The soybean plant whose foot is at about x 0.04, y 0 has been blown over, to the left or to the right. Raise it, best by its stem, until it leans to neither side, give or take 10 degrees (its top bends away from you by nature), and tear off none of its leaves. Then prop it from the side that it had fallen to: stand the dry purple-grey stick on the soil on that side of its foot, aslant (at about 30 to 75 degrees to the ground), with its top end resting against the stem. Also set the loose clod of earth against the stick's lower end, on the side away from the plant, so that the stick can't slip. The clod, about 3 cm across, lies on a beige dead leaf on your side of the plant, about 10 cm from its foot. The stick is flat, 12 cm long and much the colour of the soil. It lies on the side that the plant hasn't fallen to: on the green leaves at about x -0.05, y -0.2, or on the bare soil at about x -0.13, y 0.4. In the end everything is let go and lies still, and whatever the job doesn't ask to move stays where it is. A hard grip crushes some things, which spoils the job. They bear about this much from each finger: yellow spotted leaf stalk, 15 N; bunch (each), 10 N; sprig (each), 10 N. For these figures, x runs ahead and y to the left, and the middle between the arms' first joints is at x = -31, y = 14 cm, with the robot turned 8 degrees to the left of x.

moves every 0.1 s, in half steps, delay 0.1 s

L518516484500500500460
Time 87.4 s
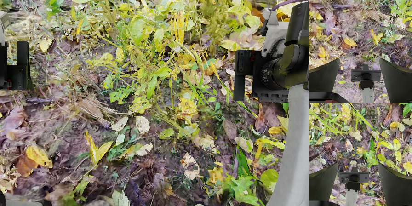C562 R560624322501587549600502495087 L420626329500588548600501499087

L536530472500500500460
L550536459502500501463
L553530452508498502484
L553530449508494502491
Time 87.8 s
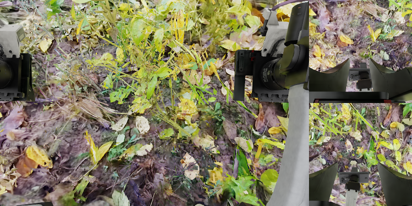C562 R560624322501587549600502495087 L427634323502589545600500496033

L551534452506492501500
L551538457506492501500
L550540459506490501500
L529522472506490501500
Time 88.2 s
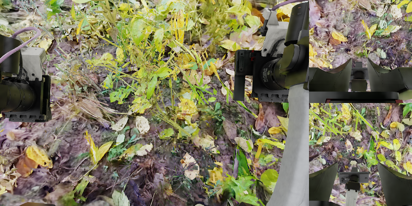C562 R560624322501587549600502495087 L438642315502589545600500495033

L532522479510488499500
L541528483513488498500
L555540473512490495500
L532524483509488496500
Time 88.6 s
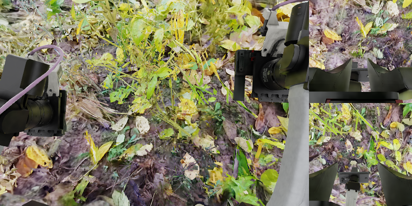C562 R560624322501587549600502495087 L446648311503588548600499495033

L533524490512484495500
L545528497515484492500
L559540491516486491500
L535526494513484493500
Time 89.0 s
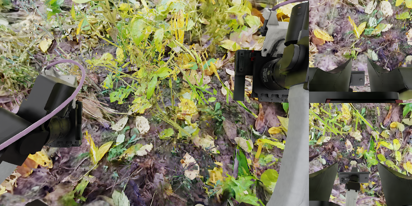C562 R560624322501587549600502495087 L455654308505586551600496497033

L536524501515482490500
L547526510521482486500
L560536507522482485500
L534524505515484490500
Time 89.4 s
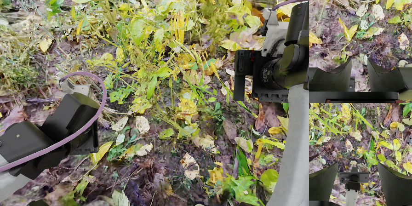C562 R560624322501587549600502495087 L464661308509581557599490500033

L534524509515482490500
L548528517520482488500
L562540515521482486500
L535530512514484491500
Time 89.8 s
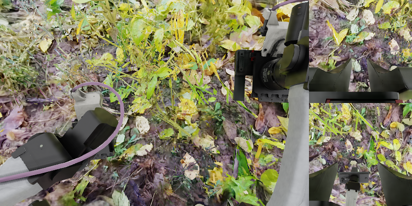C562 R560624322501587549600502495087 L473666309512576564598482503033

L532528513514482491500
L545528518520484488500
L559542516521484486500
L533534511515486494500
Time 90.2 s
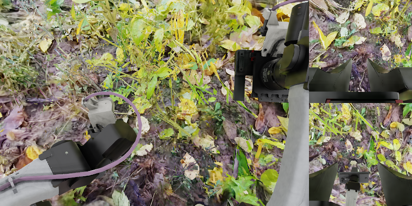C562 R560624322501587549600502495087 L483672311515570570596474506033

L532530513515484492500
L545528518521484486500
L558540515523484487500
L529532509515486494500
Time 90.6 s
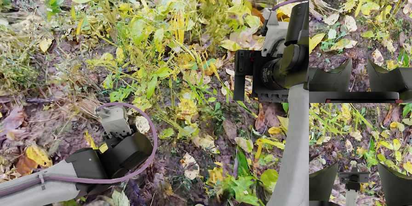C562 R560624322501587549600502495087 L492678313516563576594466508033

L530530512515486492500
L545526518521484486500
L559540514522486489500
L527534508515486497500
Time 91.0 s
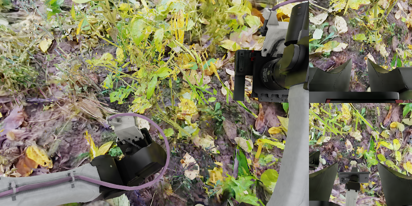C562 R560624322501587549600502495087 L502684314517556581590458509033

L528530511517486493500
L543524517521486486500
L557540513523486487500
L534528509516488495500
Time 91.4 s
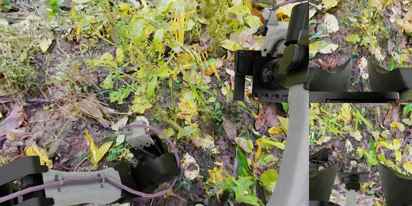C562 R560624322501587549600502495087 L509692315517549586587452510033

L543518514518486492500
L564506521524486481500
L580518520525486479500
L548514512517488489500
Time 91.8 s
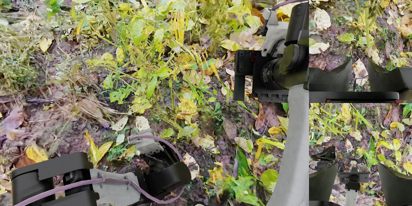C562 R560624322501587549600502495087 L518699317516541590584446510033

L546514520517488489500
L557514529520488484500
L558524527518488487500
L538532527514492496500
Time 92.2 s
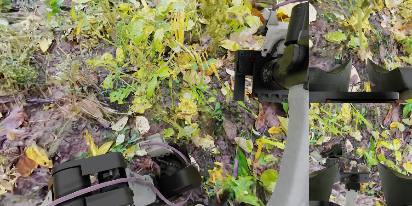C562 R560624322501587549600502495087 L526705320514533593579440509033

L526522532511494497500
L522516535510494499500
L516514534508494502500
L510512533506494501500
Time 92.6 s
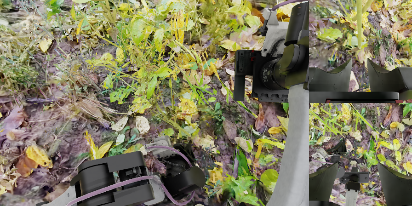C562 R560624322501587549600502495087 L529710323514530594578438508033

L507508529506496501500
L506506526505496503500
L507506524
L510506524
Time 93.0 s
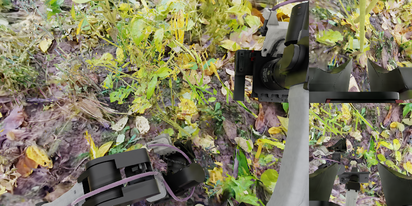C562 R560624322501587549600502495087 L529712326513529595578438509033

L510506524
L509506521
L509504516
L511500513
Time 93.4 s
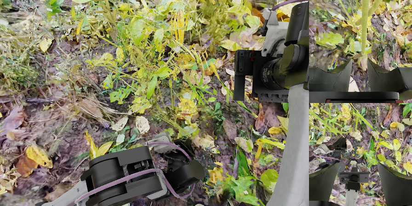C562 R560624322501587549600502495087 L529713328511529595578439509033

L513496509
L511496508
L511496508
L511496508
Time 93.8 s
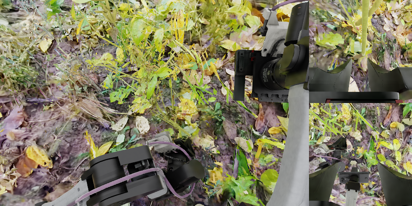C562 R560624322501587549600502495087 L530713328512528595578438509033

L508498507
L504500505
hold
hold
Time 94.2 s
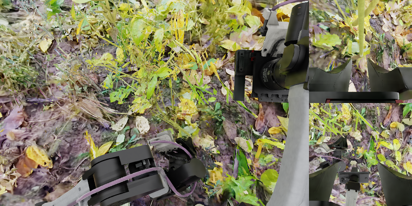C562 R560624322501587549600502495087 L531713329512528595578438508033

hold
hold
L503498524500500496500
L504500548499500493500
L502502542
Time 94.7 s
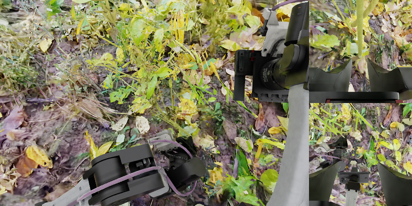C562 R560624322501587549600502495087 L531712333512527596576436509033

L504508539
L509510530
L513510525497506501500
L506508515
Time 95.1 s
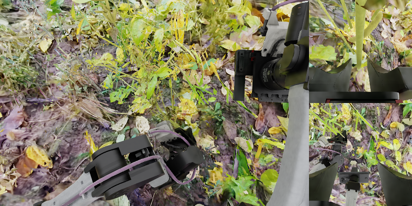C562 R560624322501587549600502495087 L531714339512527595576436509033

L504504505
L505504498
L506502497
L504502497
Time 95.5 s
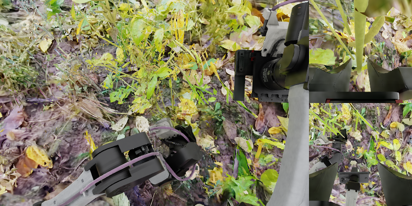C562 R560624322501587549600502495087 L532714341512528595576436509033

L502502496500502500468
L501502498500500500468
L501502498500500500486
L503498499500500496493
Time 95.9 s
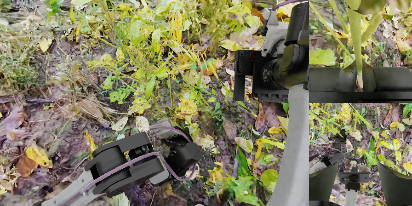C562 R560624322501587549600502495087 L531714341513528595578437508008

L503498499500500496494
L503500499500500496494
L504498497501500503494
L506496497503500511494
L507494499504500522494
L509492500506498535494
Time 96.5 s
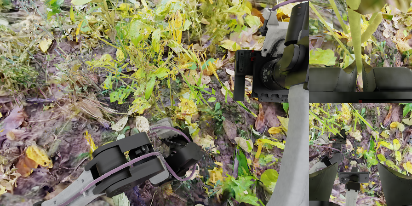C562 R560624322501587549600502495087 L531714341511528595578439509008

L512488499508500543494
L513488500509504550493
L513490500510504553493
L514490499509504555494
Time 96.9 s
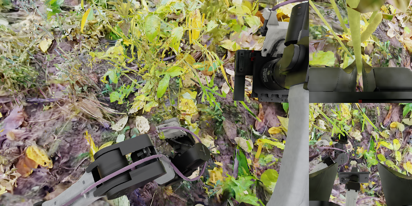C562 R560624322501587549600502495087 L532713340505527596589454508008

L514492499509504555494
L514492499508506552494
L516494500508506552494
L516496500507504554493
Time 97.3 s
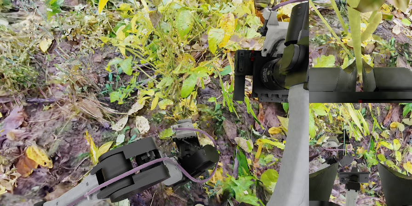C562 R560624322501587549600502495087 L534712340499522597597476506008

L516496500505504553494
L513498500506504549493
L511498501503504540494
L509500500503504536494
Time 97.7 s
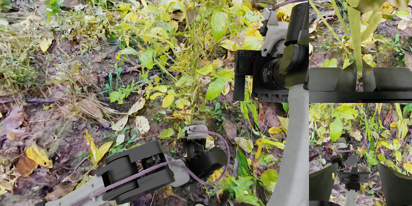C562 R560624322501587549600502495087 L536711340494518598600497506008

L509500500500504525493
L507502499498504520494
L507502499498504512494
L505502498499506511494
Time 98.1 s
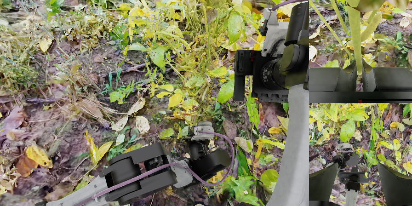C562 R560624322501587549600502495087 L536711340493516598600504506008

L505502498497506510494
L505502498497506510494
L505502498497504510494
L505502498498504508494
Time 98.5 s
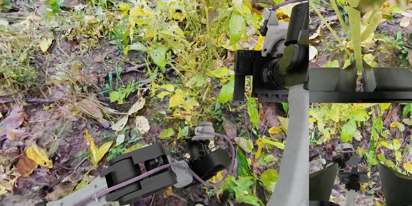C562 R560624322501587549600502495087 L536711340493516598600505506008

L504502500498504508494
L504502500499504506494
L503502499498504504494
hold
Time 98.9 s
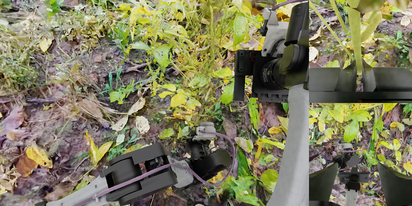C562 R560624322501587549600502495087 L537711340493516598600508505008

hold
hold
hold
hold
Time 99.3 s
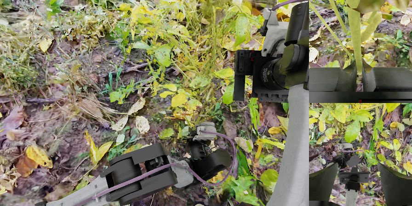C562 R560624322501587549600502495087 L537711340494516598600509505008

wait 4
L501502498500502500522
L501502498500502500521
L500494475497508494516
L489484453498508487500
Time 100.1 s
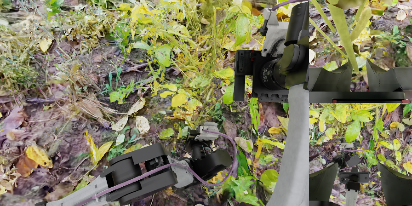C562 R560624322501587549600502495087 L538713339500520598599513497028

L490468435492516485500
L512438427490524476500
L522428434485526478500
L524438447477526483500
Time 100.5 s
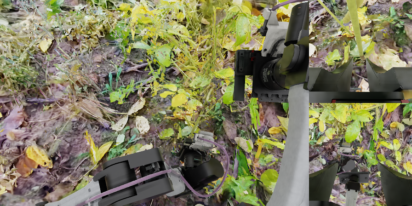C562 R560624322501587549600502495087 L537713328515530594597514480028

L524450456473526490500
L526454460471526491500
L530454462471526491500
L530454462471526491500
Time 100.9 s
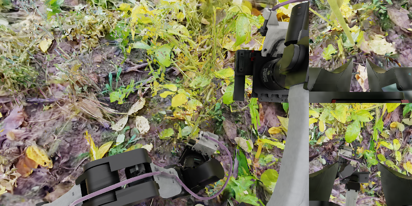C562 R560624322501587549600502495087 L540711320529548583590514460028

L532456463470524493500
L534458462468524496500
L550456466466522495500
L573446471467518489500
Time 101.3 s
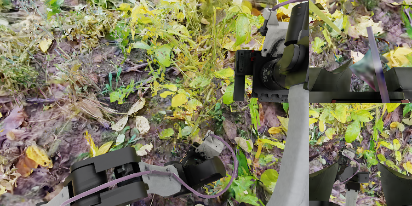C562 R560624322501587549600502495087 L541714311536569563580512441028

L595444476469508486500
L604458477471500487500
L597482480473494487500
L582512479474486493500
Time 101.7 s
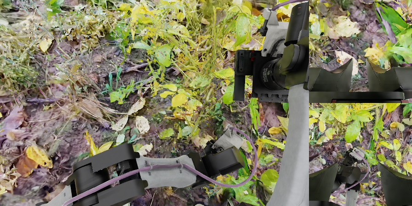C562 R560624322501587549600502495087 L555707306542578546574499433028

L571522477477482497500
L571514482482480495500
L568502487489480492500
L558496493491480491500
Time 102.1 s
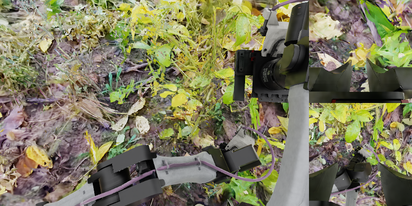C562 R560624322501587549600502495087 L564713302538586535576493435028

L548496496495480493500
L539498499497482494500
L534500500498482495500
L530502500500484496500
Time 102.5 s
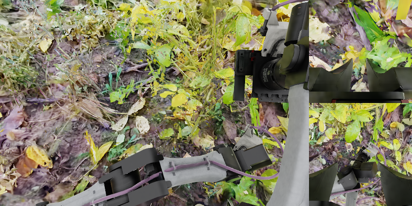C562 R560624322501587549600502495087 L569713301538587531577489437028

L527500501500484496500
L527500501500484496500
L527500501502484496500
L524500502503484495500
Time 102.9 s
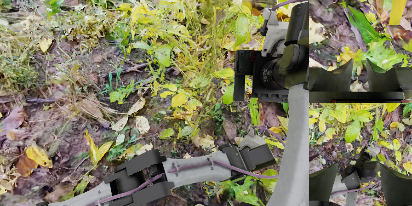C562 R560624322501587549600502495087 L571714300537588529578488438028

L518498505505484496500
L512498507506484497500
L511496508506484497500
L510496507506484497500
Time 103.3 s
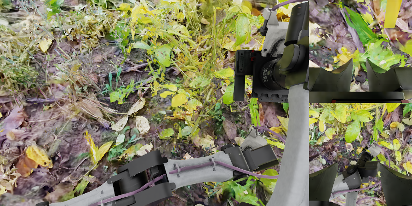C562 R560624322501587549600502495087 L573714299537588528578487439028

L510498507506486497500
L507498508508486498500
L503498511507490499500
L501498512505492498500
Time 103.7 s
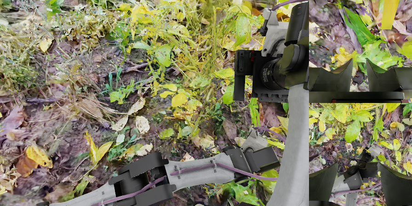C562 R560624322501587549600502495087 L574714299537588531581486442028

L499498511
L497500505
L498500504
hold
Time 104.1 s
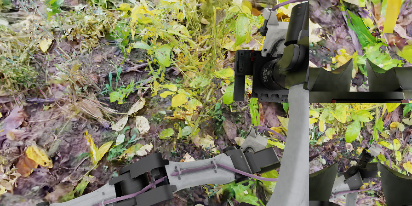C562 R560624322501587549600502495087 L574714300537587533582487444028

hold
hold
L496502500
L496502500
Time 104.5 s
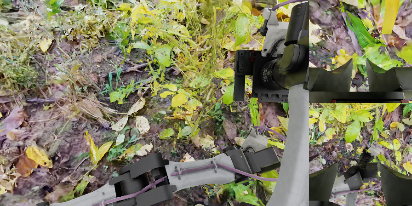C562 R560624322501587549600502495087 L574714300537587534582487444028

hold
hold
hold
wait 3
L508510511503504499510
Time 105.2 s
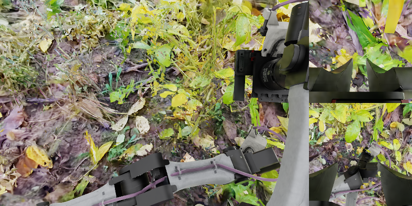C562 R560624322501587549600502495087 L574715300536587533582487444028

L516522525503504499510
L515522522503504499506
L515532526503504499500
L514534528
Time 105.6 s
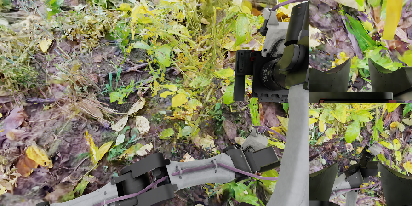C562 R560624322501587549600502495087 L575717302536587534581488443038

L519524524
L516520520
L516520518
L513516514
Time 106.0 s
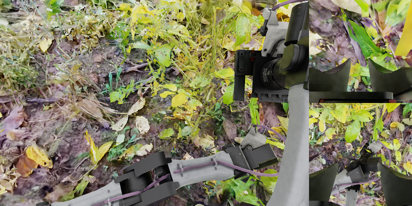C562 R560624322501587549600502495087 L576720305537586535581488442038

L510520515
L509520514
L509520514
L506522510
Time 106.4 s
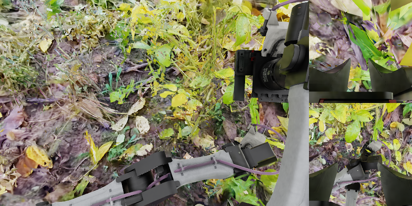C562 R560624322501587549600502495087 L576722306537586534581488442038

L504524509
L499528506
L494530503
L490530501
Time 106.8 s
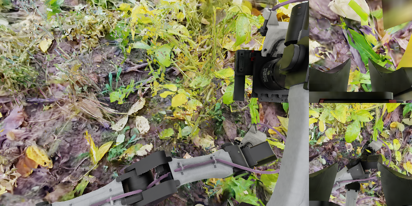C562 R560624322501587549600502495087 L578722307539585535580487442038

L493528501
L493528501
L493528501
L493526501
L493526501
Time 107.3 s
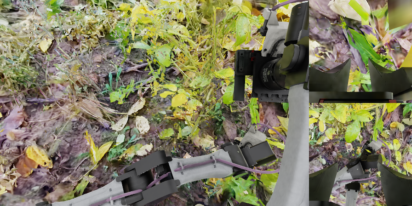C562 R560624322501587549600502495087 L578722307540585534580486442038

L493526501
L493524501
L493524501
L493524501500500504493
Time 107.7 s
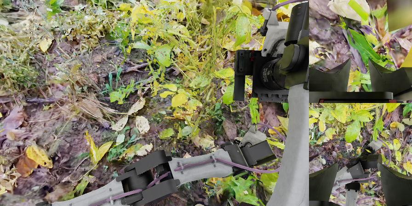C562 R560624322501587549600502495087 L578722307540585534580486441038

L493524501500500504493
L491524500500500504495
L491526500
L491526500
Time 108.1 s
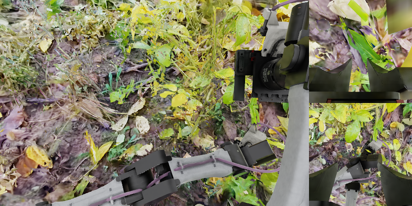C562 R560624322501587549600502495087 L578722307540585534579486441032

L492526498
L492526498500498504494
L491526500500498504494
L492524498
L491526495
L491526495
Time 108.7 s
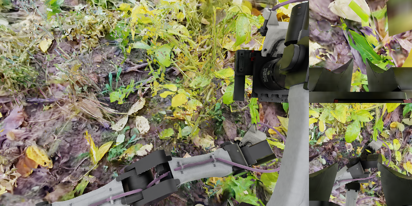C562 R560624322501587549600502495087 L578722308540585534579487441027

L490526497
L491526495498500504495
L491526495498500504495
L489526494
L490526493
L490526493
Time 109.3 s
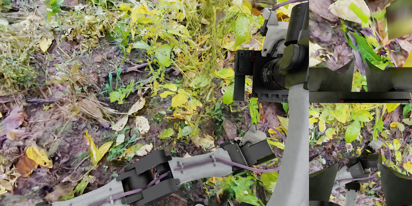C562 R560624322501587549600502495087 L578722308541585535579486441023

L490524493
L490524493497498505478
L490524493497498505478
L490524493497498505486
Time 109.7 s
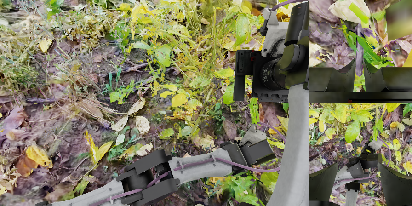C562 R560624322501587549600502495087 L578722308541584535579486441016

L490524493497498505486
L490524493497498505486
L490524493
L490524493
L490524493
L490524493
L490524493
L490524493
L490524493
L490524493
L491504491
L493484487
L489464474
L492442464
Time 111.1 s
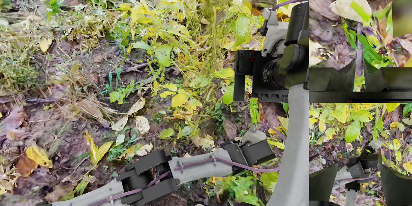C562 R560624322501587549600502495087 L577722308538586534580488441016

L469424461506506497490
L451406460513514493490
L438396476519522490490
L443386501526526485490
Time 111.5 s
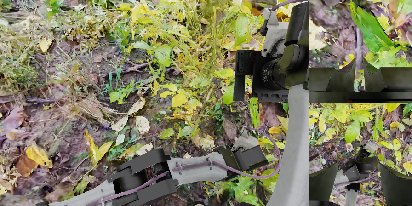C562 R560624322501587549600502495087 L566723302536587533578491438016

L454380518528526481490
L453380524529526479490
L446386532530528478490
L444396531528526481490
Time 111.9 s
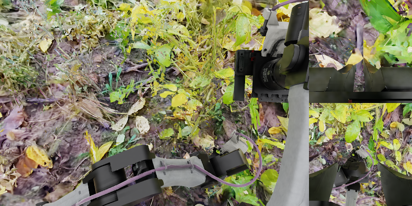C562 R560624322501587549600502495087 L555716303546580537568494427016

L443404526527528480490
L443408521523530478490
L440414518523530478490
L441420516522532476490
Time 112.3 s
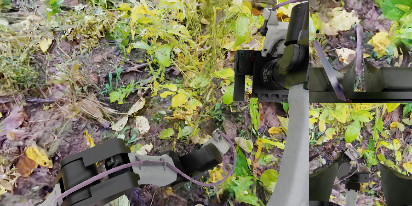C562 R560624322501587549600502495087 L541712307555574539559498419016

L441426512521532475490
L438432510518534476490
L438438510518534471490
L442442510518536467490
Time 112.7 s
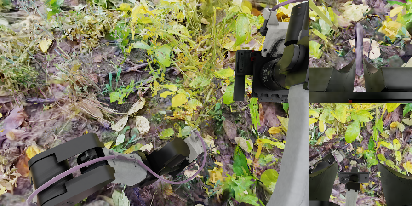C562 R560624322501587549600502495087 L527710309567565536548499412016

L454448505516534470490
L468456508515536467490
L482456513517538459490
L498468521518538455490
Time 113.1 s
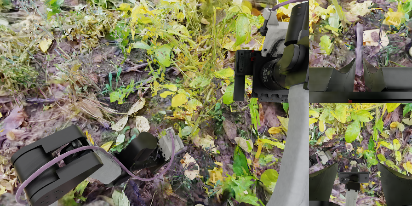C562 R560624322501587549600502495087 L518707314581549532538499407016

L503498515513538459490
L515506510510536465490
L522500510508532468490
L532484517510528469490
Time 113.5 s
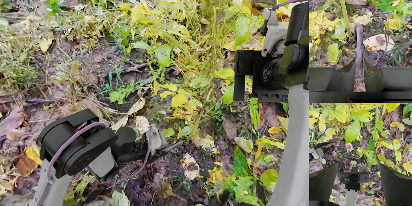C562 R560624322501587549600502495087 L516713317592533523526498403016

L533468518509520475490
L532466517508514481490
L532464520509510484490
L531466526508508486490
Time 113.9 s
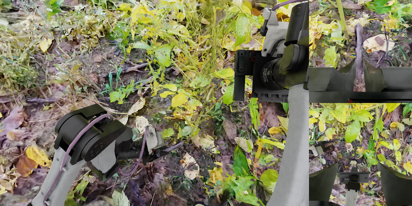C562 R560624322501587549600502495087 L518714319595526517519498402016

L527468526507506488490
L526466528507504488490
L526468528507504488490
L524468527507504488490
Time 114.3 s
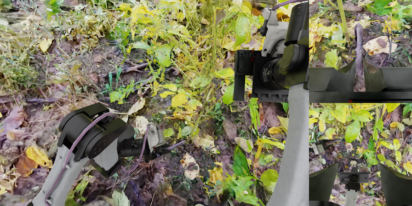C562 R560624322501587549600502495087 L520715321596524516517497402016

L522464523507502488490
L520462518507502488490
L521460516507502490490
L521460516507504490490
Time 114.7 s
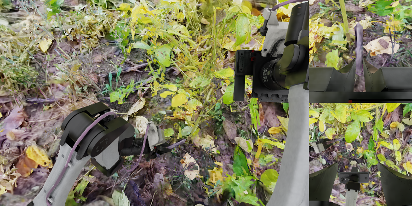C562 R560624322501587549600502495087 L520716322596523516517497402016

L520460518507504490490
L520460518507502490490
L516464513507502492490
L510470510506502494490
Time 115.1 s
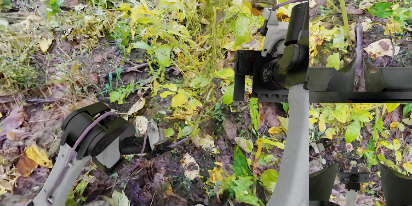C562 R560624322501587549600502495087 L521715323596522516517498401016

L509470509506502494490
L507476508505500496490
L504484505
L501494503
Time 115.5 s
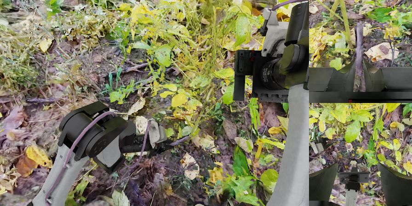C562 R560624322501587549600502495087 L523711324597519515516499401016

hold
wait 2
L505512516
L508520527
L508522527
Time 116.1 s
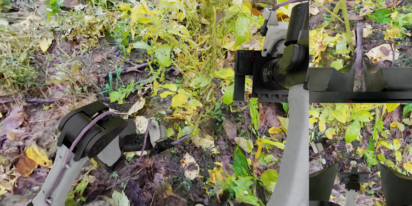C562 R560624322501587549600502495087 L524710326597517516516501401016

L502538517
L499554506493502505490
L498558504492502507490
L496552500493502505490
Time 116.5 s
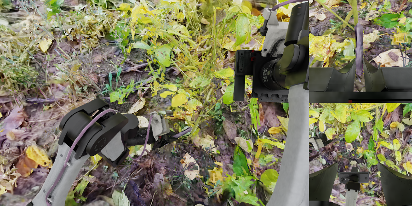C562 R560624322501587549600502495087 L526711331597516517517502401016

L497548496493502505490
L498550495493502505490
L498550495494502506490
L498552495494502506490
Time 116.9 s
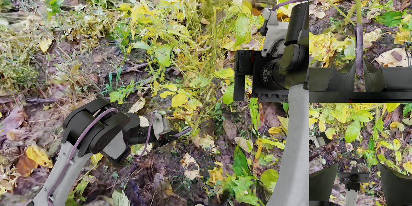C562 R560624322501587549600502495087 L527713332597516517517502401016

L497548494494502506490
L494544490494502506490
L493540487494502506490
L493540487494500506490
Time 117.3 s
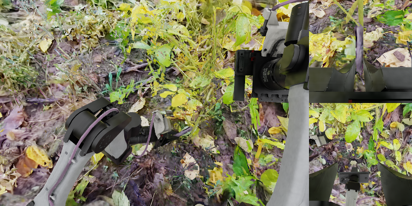C562 R560624322501587549600502495087 L527714333597516517517501401016

L493540487494500506490
L491540486494500506490
L492532489
L496516495
L498504499
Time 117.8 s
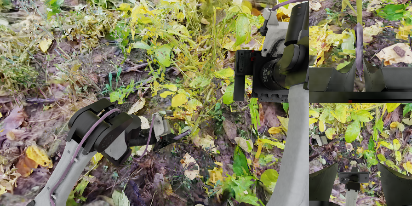C562 R560624322501587549600502495087 L526719331597519516517499401016

hold
hold
L499504497
L500506496
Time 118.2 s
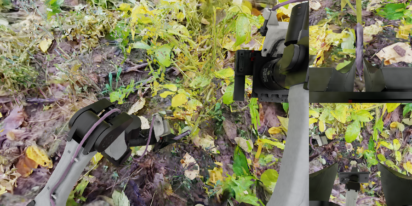C562 R560624322501587549600502495087 L526719331597519516516500401016

L500506496
L499504497
hold
hold
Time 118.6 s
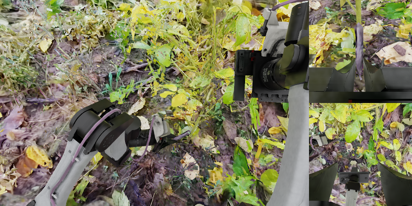C562 R560624322501587549600502495087 L526719331597519516517500401016

L500500496
L501500494
L499502493
L499502493
L498504492
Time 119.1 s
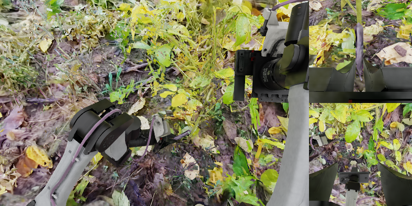C562 R560624322501587549600502495087 L526719331597518517517500401016

L498504492
L498504492
L499504493
L500502496
hold
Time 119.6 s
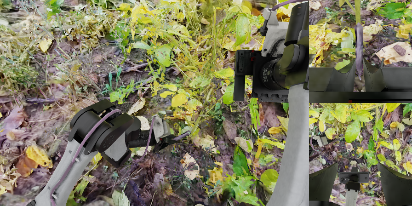C562 R560624322501587549600502495087 L526719331597519517517500401016

hold
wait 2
L500500500498500499524
L500500500498500499524
L500500500498500499519
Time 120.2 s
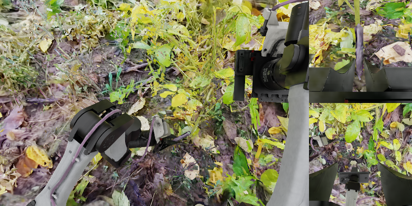C562 R560624322501587549600502495087 L526719331597519517517500401038

hold
hold
hold
hold
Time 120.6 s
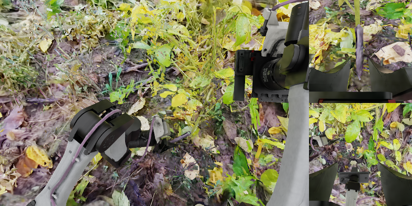C562 R560624322501587549600502495087 L526719331597519517517499401039

hold
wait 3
L480488496499498502512
L460478494496494503512
L461470479490490510507
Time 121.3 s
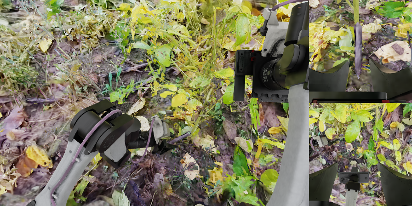C562 R560624322501587549600502495087 L523722327596523516518496402050

L476448482491488513500
L502438479490486518500
L519444469489484521500
L536458458487486525500
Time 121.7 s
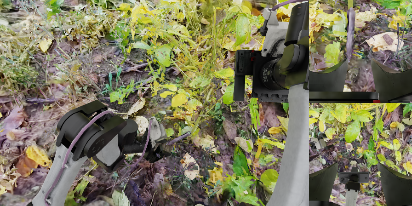C562 R560624322501587549600502495087 L520719320591538517523486404050

L544464460487484527500
L555468475494484524500
L565462494502486517500
L567456511509488509500
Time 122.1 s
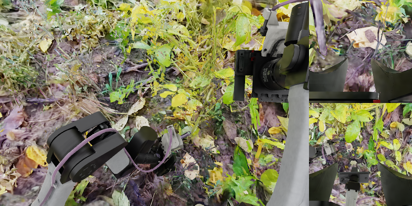C562 R560624322501587549600502495087 L525722309581557513529480406050

L559454516509490505500
L550454518509490500500
L546454516510492499500
L542456516510494499500
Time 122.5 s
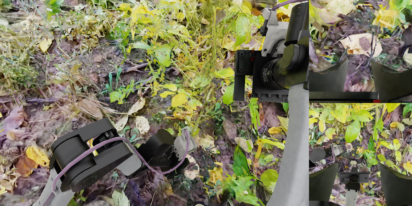C562 R560624322501587549600502495087 L530722308576563515533482407050

L541456513508496498500
L540454515508496498500
L539456512508496498500
L540456510509496496500
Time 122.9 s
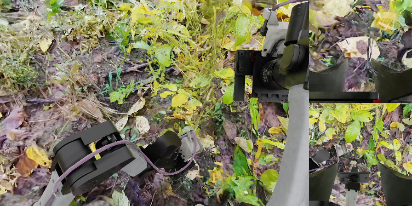C562 R560624322501587549600502495087 L533722307573566515534483407050

L537456511509498496500
L529458513507498495500
L524458518508496493500
L523458517507498492500
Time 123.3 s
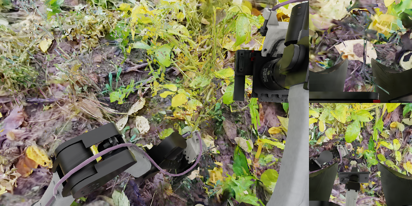C562 R560624322501587549600502495087 L535722306572567515534484407050

L523458517507498492500
L524458515507498492500
L522460514507498490500
L516470509507500492500
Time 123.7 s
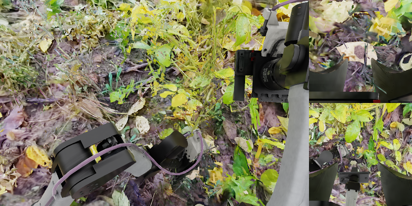C562 R560624322501587549600502495087 L537718308573566517535485407050

L507486504
L504496502
hold
hold
L505510498500498491489
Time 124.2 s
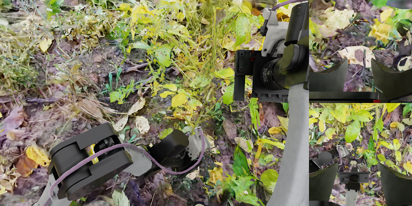C562 R560624322501587549600502495087 L538717308574564518535486407050

L506522497502498483489
L494546485499496486494
L469586469489496499500
L457602465483498511500
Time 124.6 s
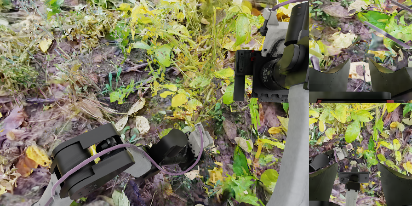C562 R560624322501587549600502495087 L544711311585547524533487406040

L461590472484498512500
L467574477487500511500
L467570477489500512500
L467574477488500514500
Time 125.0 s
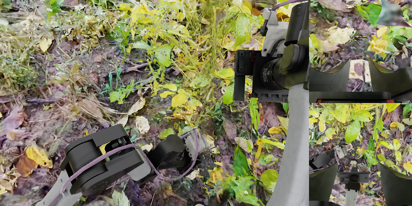C562 R560624322501587549600502495087 L544716310585547524534485407040

L468574478491500513500
L468572478491500513500
L468564478490500515500
L469556481491500513500
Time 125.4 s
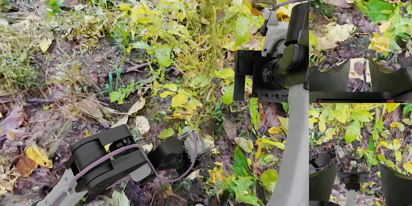C562 R560624322501587549600502495087 L543719310585547523534485407040

L471552482491500513500
L471552482491500513500
L471552482491500513500
L473546483492500511500
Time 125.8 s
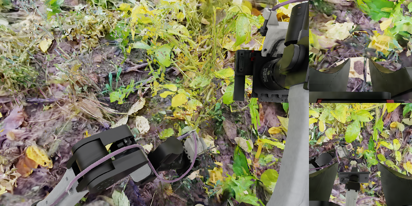C562 R560624322501587549600502495087 L542721309584549523534484407040

L478534486493500508500
L487518491495500504500
L491510495
L494510494
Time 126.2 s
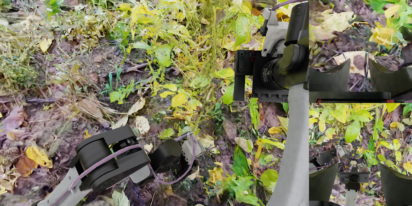C562 R560624322501587549600502495087 L541724308583551522535483408040

L494510494
L493510496
L493510496
L493508496
L495508497
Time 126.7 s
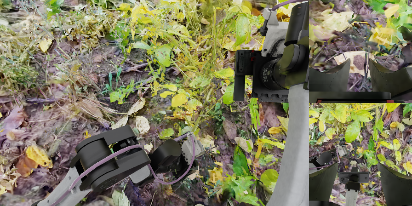C562 R560624322501587549600502495087 L540724308583551522535483408040

L496508495
L495508497
L495508497
L493502496
L489496494495502502500
L488498493489502499500
L487500491482502495500
L488502489481502494500
L491504491482502495500
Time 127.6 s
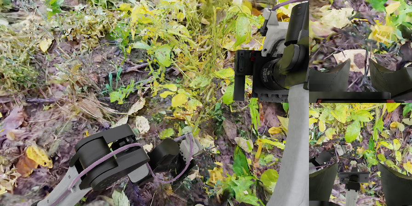C562 R560624322501587549600502495087 L539725307584552518534477409040

L498508495487502495500
L498512495490500497500
L500512496494500499500
L499512497
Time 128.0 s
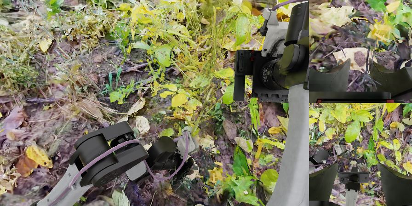C562 R560624322501587549600502495087 L538724307585549516533473409040

L499512497
L499512497
L499512497
L499512497
L499512497
L499512497
L499512497502498505500
L499510497510498507500
L499510497510498507500
L500510496508498507500
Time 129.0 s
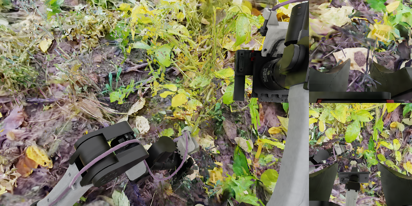C562 R560624322501587549600502495087 L538724307585549516532474409040

L499508497506498506461
L499508497503498506461
L502506492502500505478
L504504493503500504478
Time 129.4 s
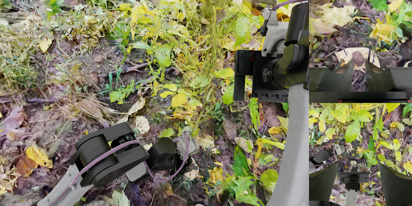C562 R560624322501587549600502495087 L538725308585550518534476409024

L504504493503500504478
L504504493
L504504493
L504504493
L504504493
L504504493
L504504493
L504504493
L504504493
L502484496503500504508
L500462500
L478452511510504507500
L462440525520508509500
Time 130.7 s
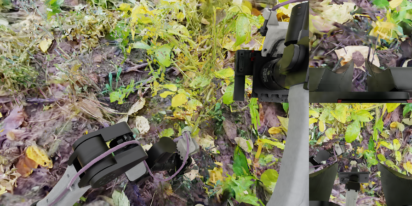C562 R560624322501587549600502495087 L535725306581556516535476409024

L449444543531514510500
L446444562539516508500
L464440567542518502500
L474432570544522499500
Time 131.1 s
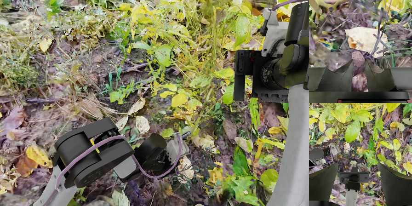C562 R560624322501587549600502495087 L520728308573567515532486406024

L477430572545522497500
L480432571543520496500
L493442571540518494500
L507448572534514491500
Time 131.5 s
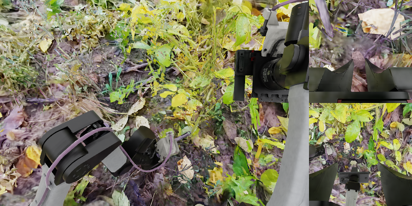C562 R560624322501587549600502495087 L511728313570570516524498403024

L515452569531512489500
L521454562525508488500
L529458559520506488500
L532462558518504487500
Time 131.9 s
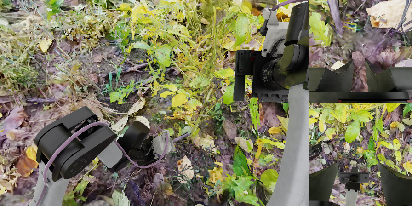C562 R560624322501587549600502495087 L508728317570570517520504402024

L536464560518504487500
L534466559516502488500
L531468560516500488500
L528470561515500490500
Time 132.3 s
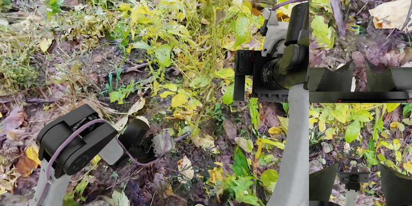C562 R560624322501587549600502495087 L509728319571568516518504402024

L524472556515498492500
L523470551515498492500
L520470547515496492500
L520470547515496494500
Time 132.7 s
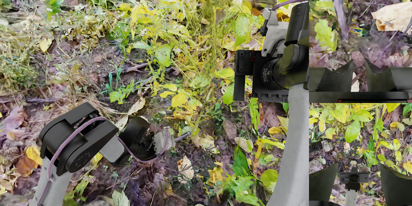C562 R560624322501587549600502495087 L510728320572567515517504402024

L518470546515496494500
L520470547515496494500
L518472539513496493500
L516474529510498494500
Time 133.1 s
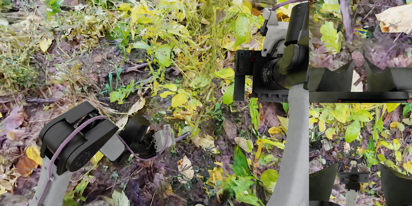C562 R560624322501587549600502495087 L511727324572566518519507402024

L512480516507500495500
L509482512505500496500
L509486509
L508486507
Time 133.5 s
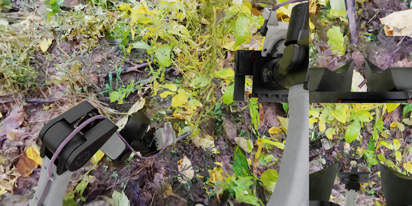C562 R560624322501587549600502495087 L512726326573566520519508402024

L504488505
L503490504
L504490502
L504490502
L504490502
L502494501
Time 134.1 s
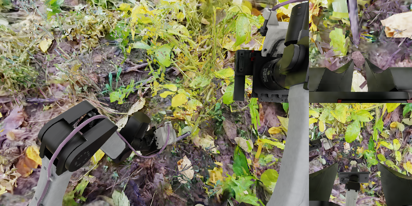C562 R560624322501587549600502495087 L512725326573565520519509402024

hold
hold
hold
L504508500
L509512500
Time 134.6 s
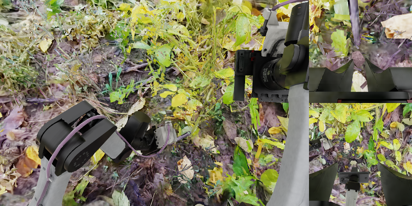C562 R560624322501587549600502495087 L512725327574564521519510402024

L509514500
L510520499
L507530495
L506534494495500504500
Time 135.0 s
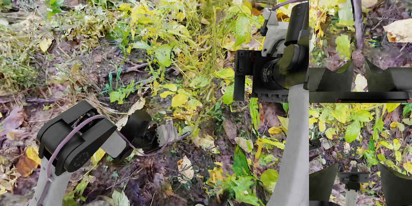C562 R560624322501587549600502495087 L514723329575562523519512403024

L506540489494500506500
L508544486492500507500
L506540485492500507500
L501536485493500505500
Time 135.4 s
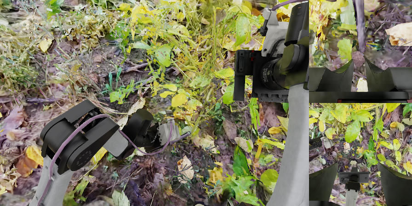C562 R560624322501587549600502495087 L516724330576561523519512403024

L496536482493500508500
L496536482493500508500
L494536481493500508500
L494536481492500507500
L494530485493500505500
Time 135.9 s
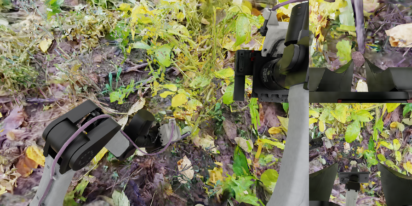C562 R560624322501587549600502495087 L516726329575563522519511402024

L498518492
L499506497
hold
hold
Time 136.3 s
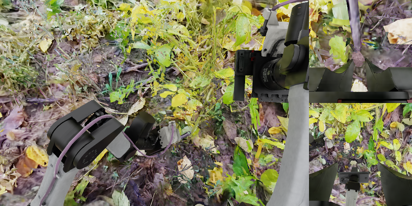C562 R560624322501587549600502495087 L516728328574564521519510402024

hold
L500502500500500500518
L500502500500500500518
L500502500500500500511
hold
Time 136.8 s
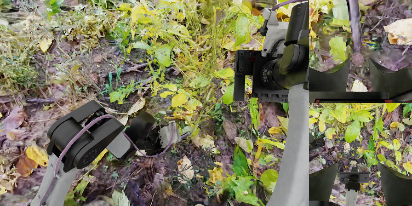C562 R560624322501587549600502495087 L516728328574564521519510402041

hold
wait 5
L490484497503498499500
L481470494
L470456488503496499500
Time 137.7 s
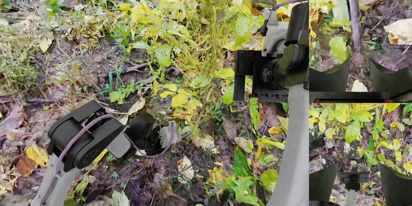C562 R560624322501587549600502495087 L515728327574564521519510402041

L466438486504496497500
L470418479
L469412469501500498500
L470420468
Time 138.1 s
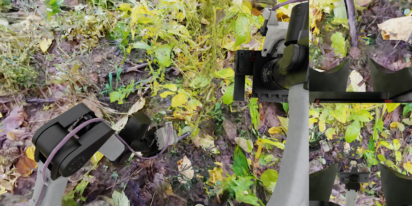C562 R560624322501587549600502495087 L511719323574565521519509402041

L475428471500500500500
L480456478
L484476484
L486490488
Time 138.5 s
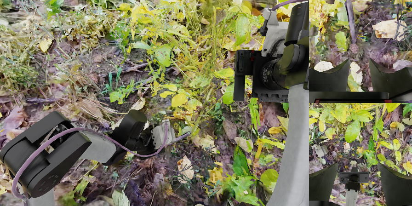C562 R560624322501587549600502495087 L510711322574564521519510402041

L484494487
L488492489
L488492489
L492492493
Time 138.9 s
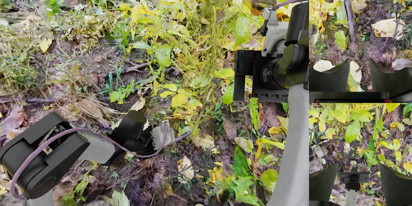C562 R560624322501587549600502495087 L509711320573565521519509402041

L495494497
L496498498
hold
hold
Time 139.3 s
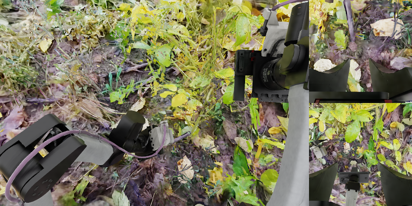C562 R560624322501587549600502495087 L508710320574564521519509402041

hold
hold
L513514484495500497483
L528526470489502494483
L543544450483502493491
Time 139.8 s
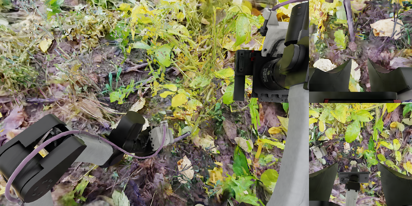C562 R560624322501587549600502495087 L510709319575562521520510402025

L546566436475502496500
L531566442476502498500
L527560446476500498500
L528554452479500498500
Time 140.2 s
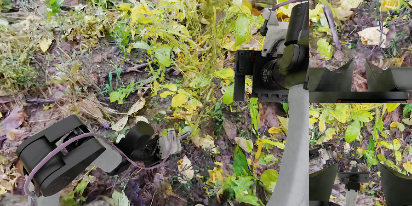C562 R560624322501587549600502495087 L517715312578560515519501402025

L528554452479500498500
L518544462482500499500
L516538475487500500500
L517536482489500499500
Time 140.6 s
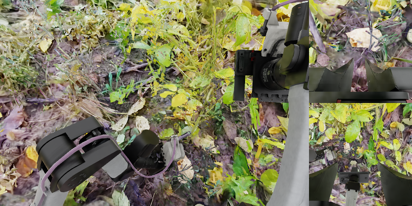C562 R560624322501587549600502495087 L521720306579560511519493402025

L514536483491502500500
L514534487493502501500
L516530495
L517528498
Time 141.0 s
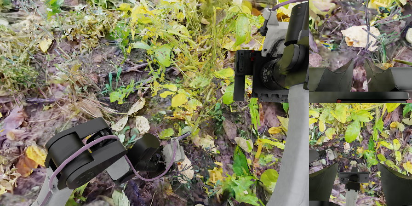C562 R560624322501587549600502495087 L521724304579560510520490402025

L516528500
L516528500
L516530500
L514526499
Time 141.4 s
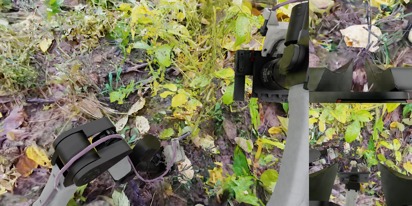C562 R560624322501587549600502495087 L522727304579560509520490403025

L513520498
L513514500
L513512500
L513512500
L513512500
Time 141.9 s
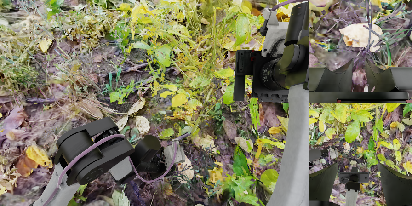C562 R560624322501587549600502495087 L522728305579560509520489403025

L508512498
L505506496
L500506496
L500506496
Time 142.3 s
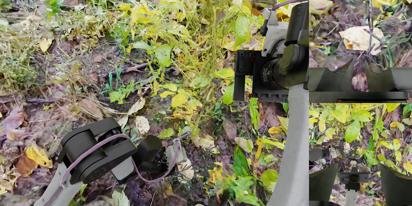C562 R560624322501587549600502495087 L523728305580560509519490402025

L498506495
L498506495
L496506495
L496506495
L504504497
L512502499
L518500501
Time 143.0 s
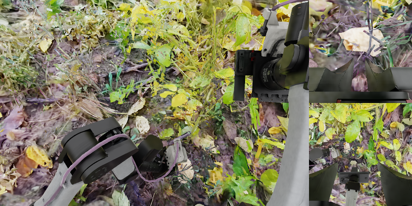C562 R560624322501587549600502495087 L525728305580559509518490402025

L519498503
L518498505
L517498507
L513496509
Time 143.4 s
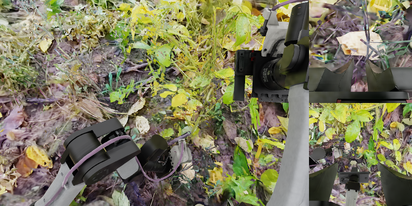C562 R560624322501587549600502495087 L528728304580560507517489402025

L514496512
L516496513
L516494513
L509494514
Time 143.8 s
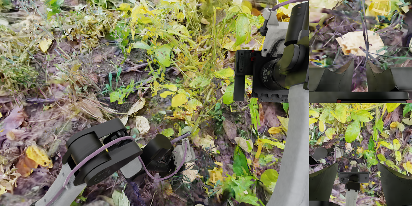C562 R560624322501587549600502495087 L530728304580560506516488402025

L504496514
L502496513
L502496513
L501496512
L502496513
L501496512
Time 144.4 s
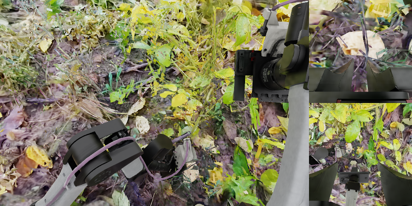C562 R560624322501587549600502495087 L531728305580560506517488402025

L501496512
L500496509
L501494507
L500496504
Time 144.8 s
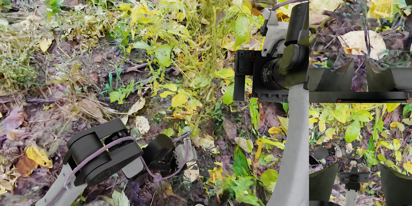C562 R560624322501587549600502495087 L531729305580560507518488402025

L500496504
L500496504
L500496504
L501496503
L501496503
L501496503
L501496503
L502496501
L502496501
L501496503
L501496503
L502496501
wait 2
L489482499
L477468497
L465438490
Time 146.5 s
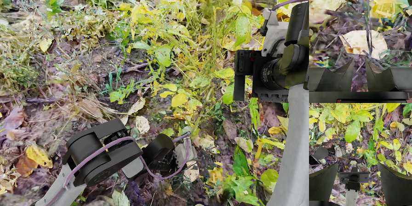C562 R560624322501587549600502495087 L530727306579561509519489402025

L455418487
L459416487500504496500
L466424486500506496500
L476460480497508496500
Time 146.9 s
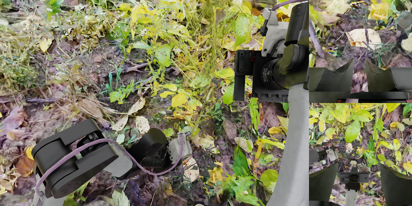C562 R560624322501587549600502495087 L524713306578561512522491403025

L486486479496510498500
L489506478494510499500
L489508478494508499500
L491506479494508499500
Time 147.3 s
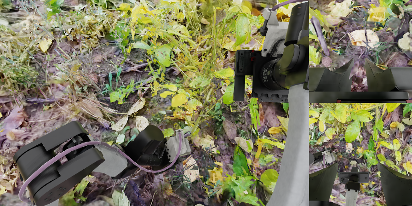C562 R560624322501587549600502495087 L523711306579561512521492403025

L493506480494508499500
L497502485495506497500
L499500490
L498500495
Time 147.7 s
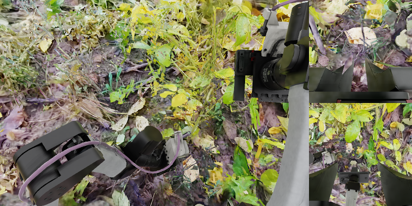C562 R560624322501587549600502495087 L522712304579561508518489402025

hold
hold
hold
hold
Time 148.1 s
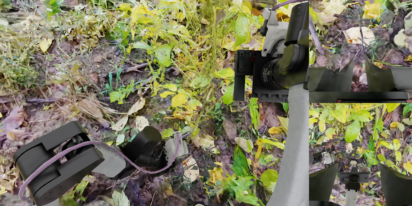C562 R560624322501587549600502495087 L522711304580560507517489402025

hold
hold
hold
hold
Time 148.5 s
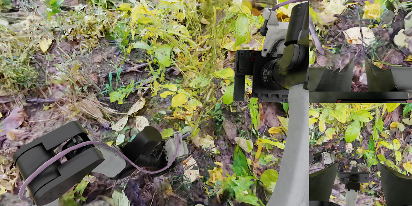C562 R560624322501587549600502495087 L522711304580560507517489402025

hold
hold
hold
hold
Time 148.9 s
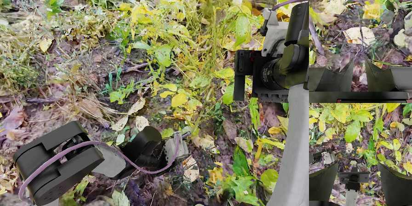C562 R560624322501587549600502495087 L522711304580560507517489402025

hold
hold
hold
hold
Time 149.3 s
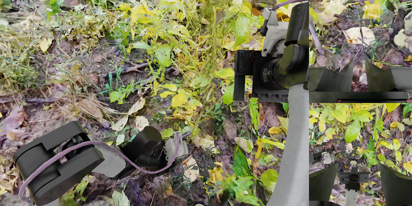C562 R560624322501587549600502495087 L522711304580560507517489402025

done
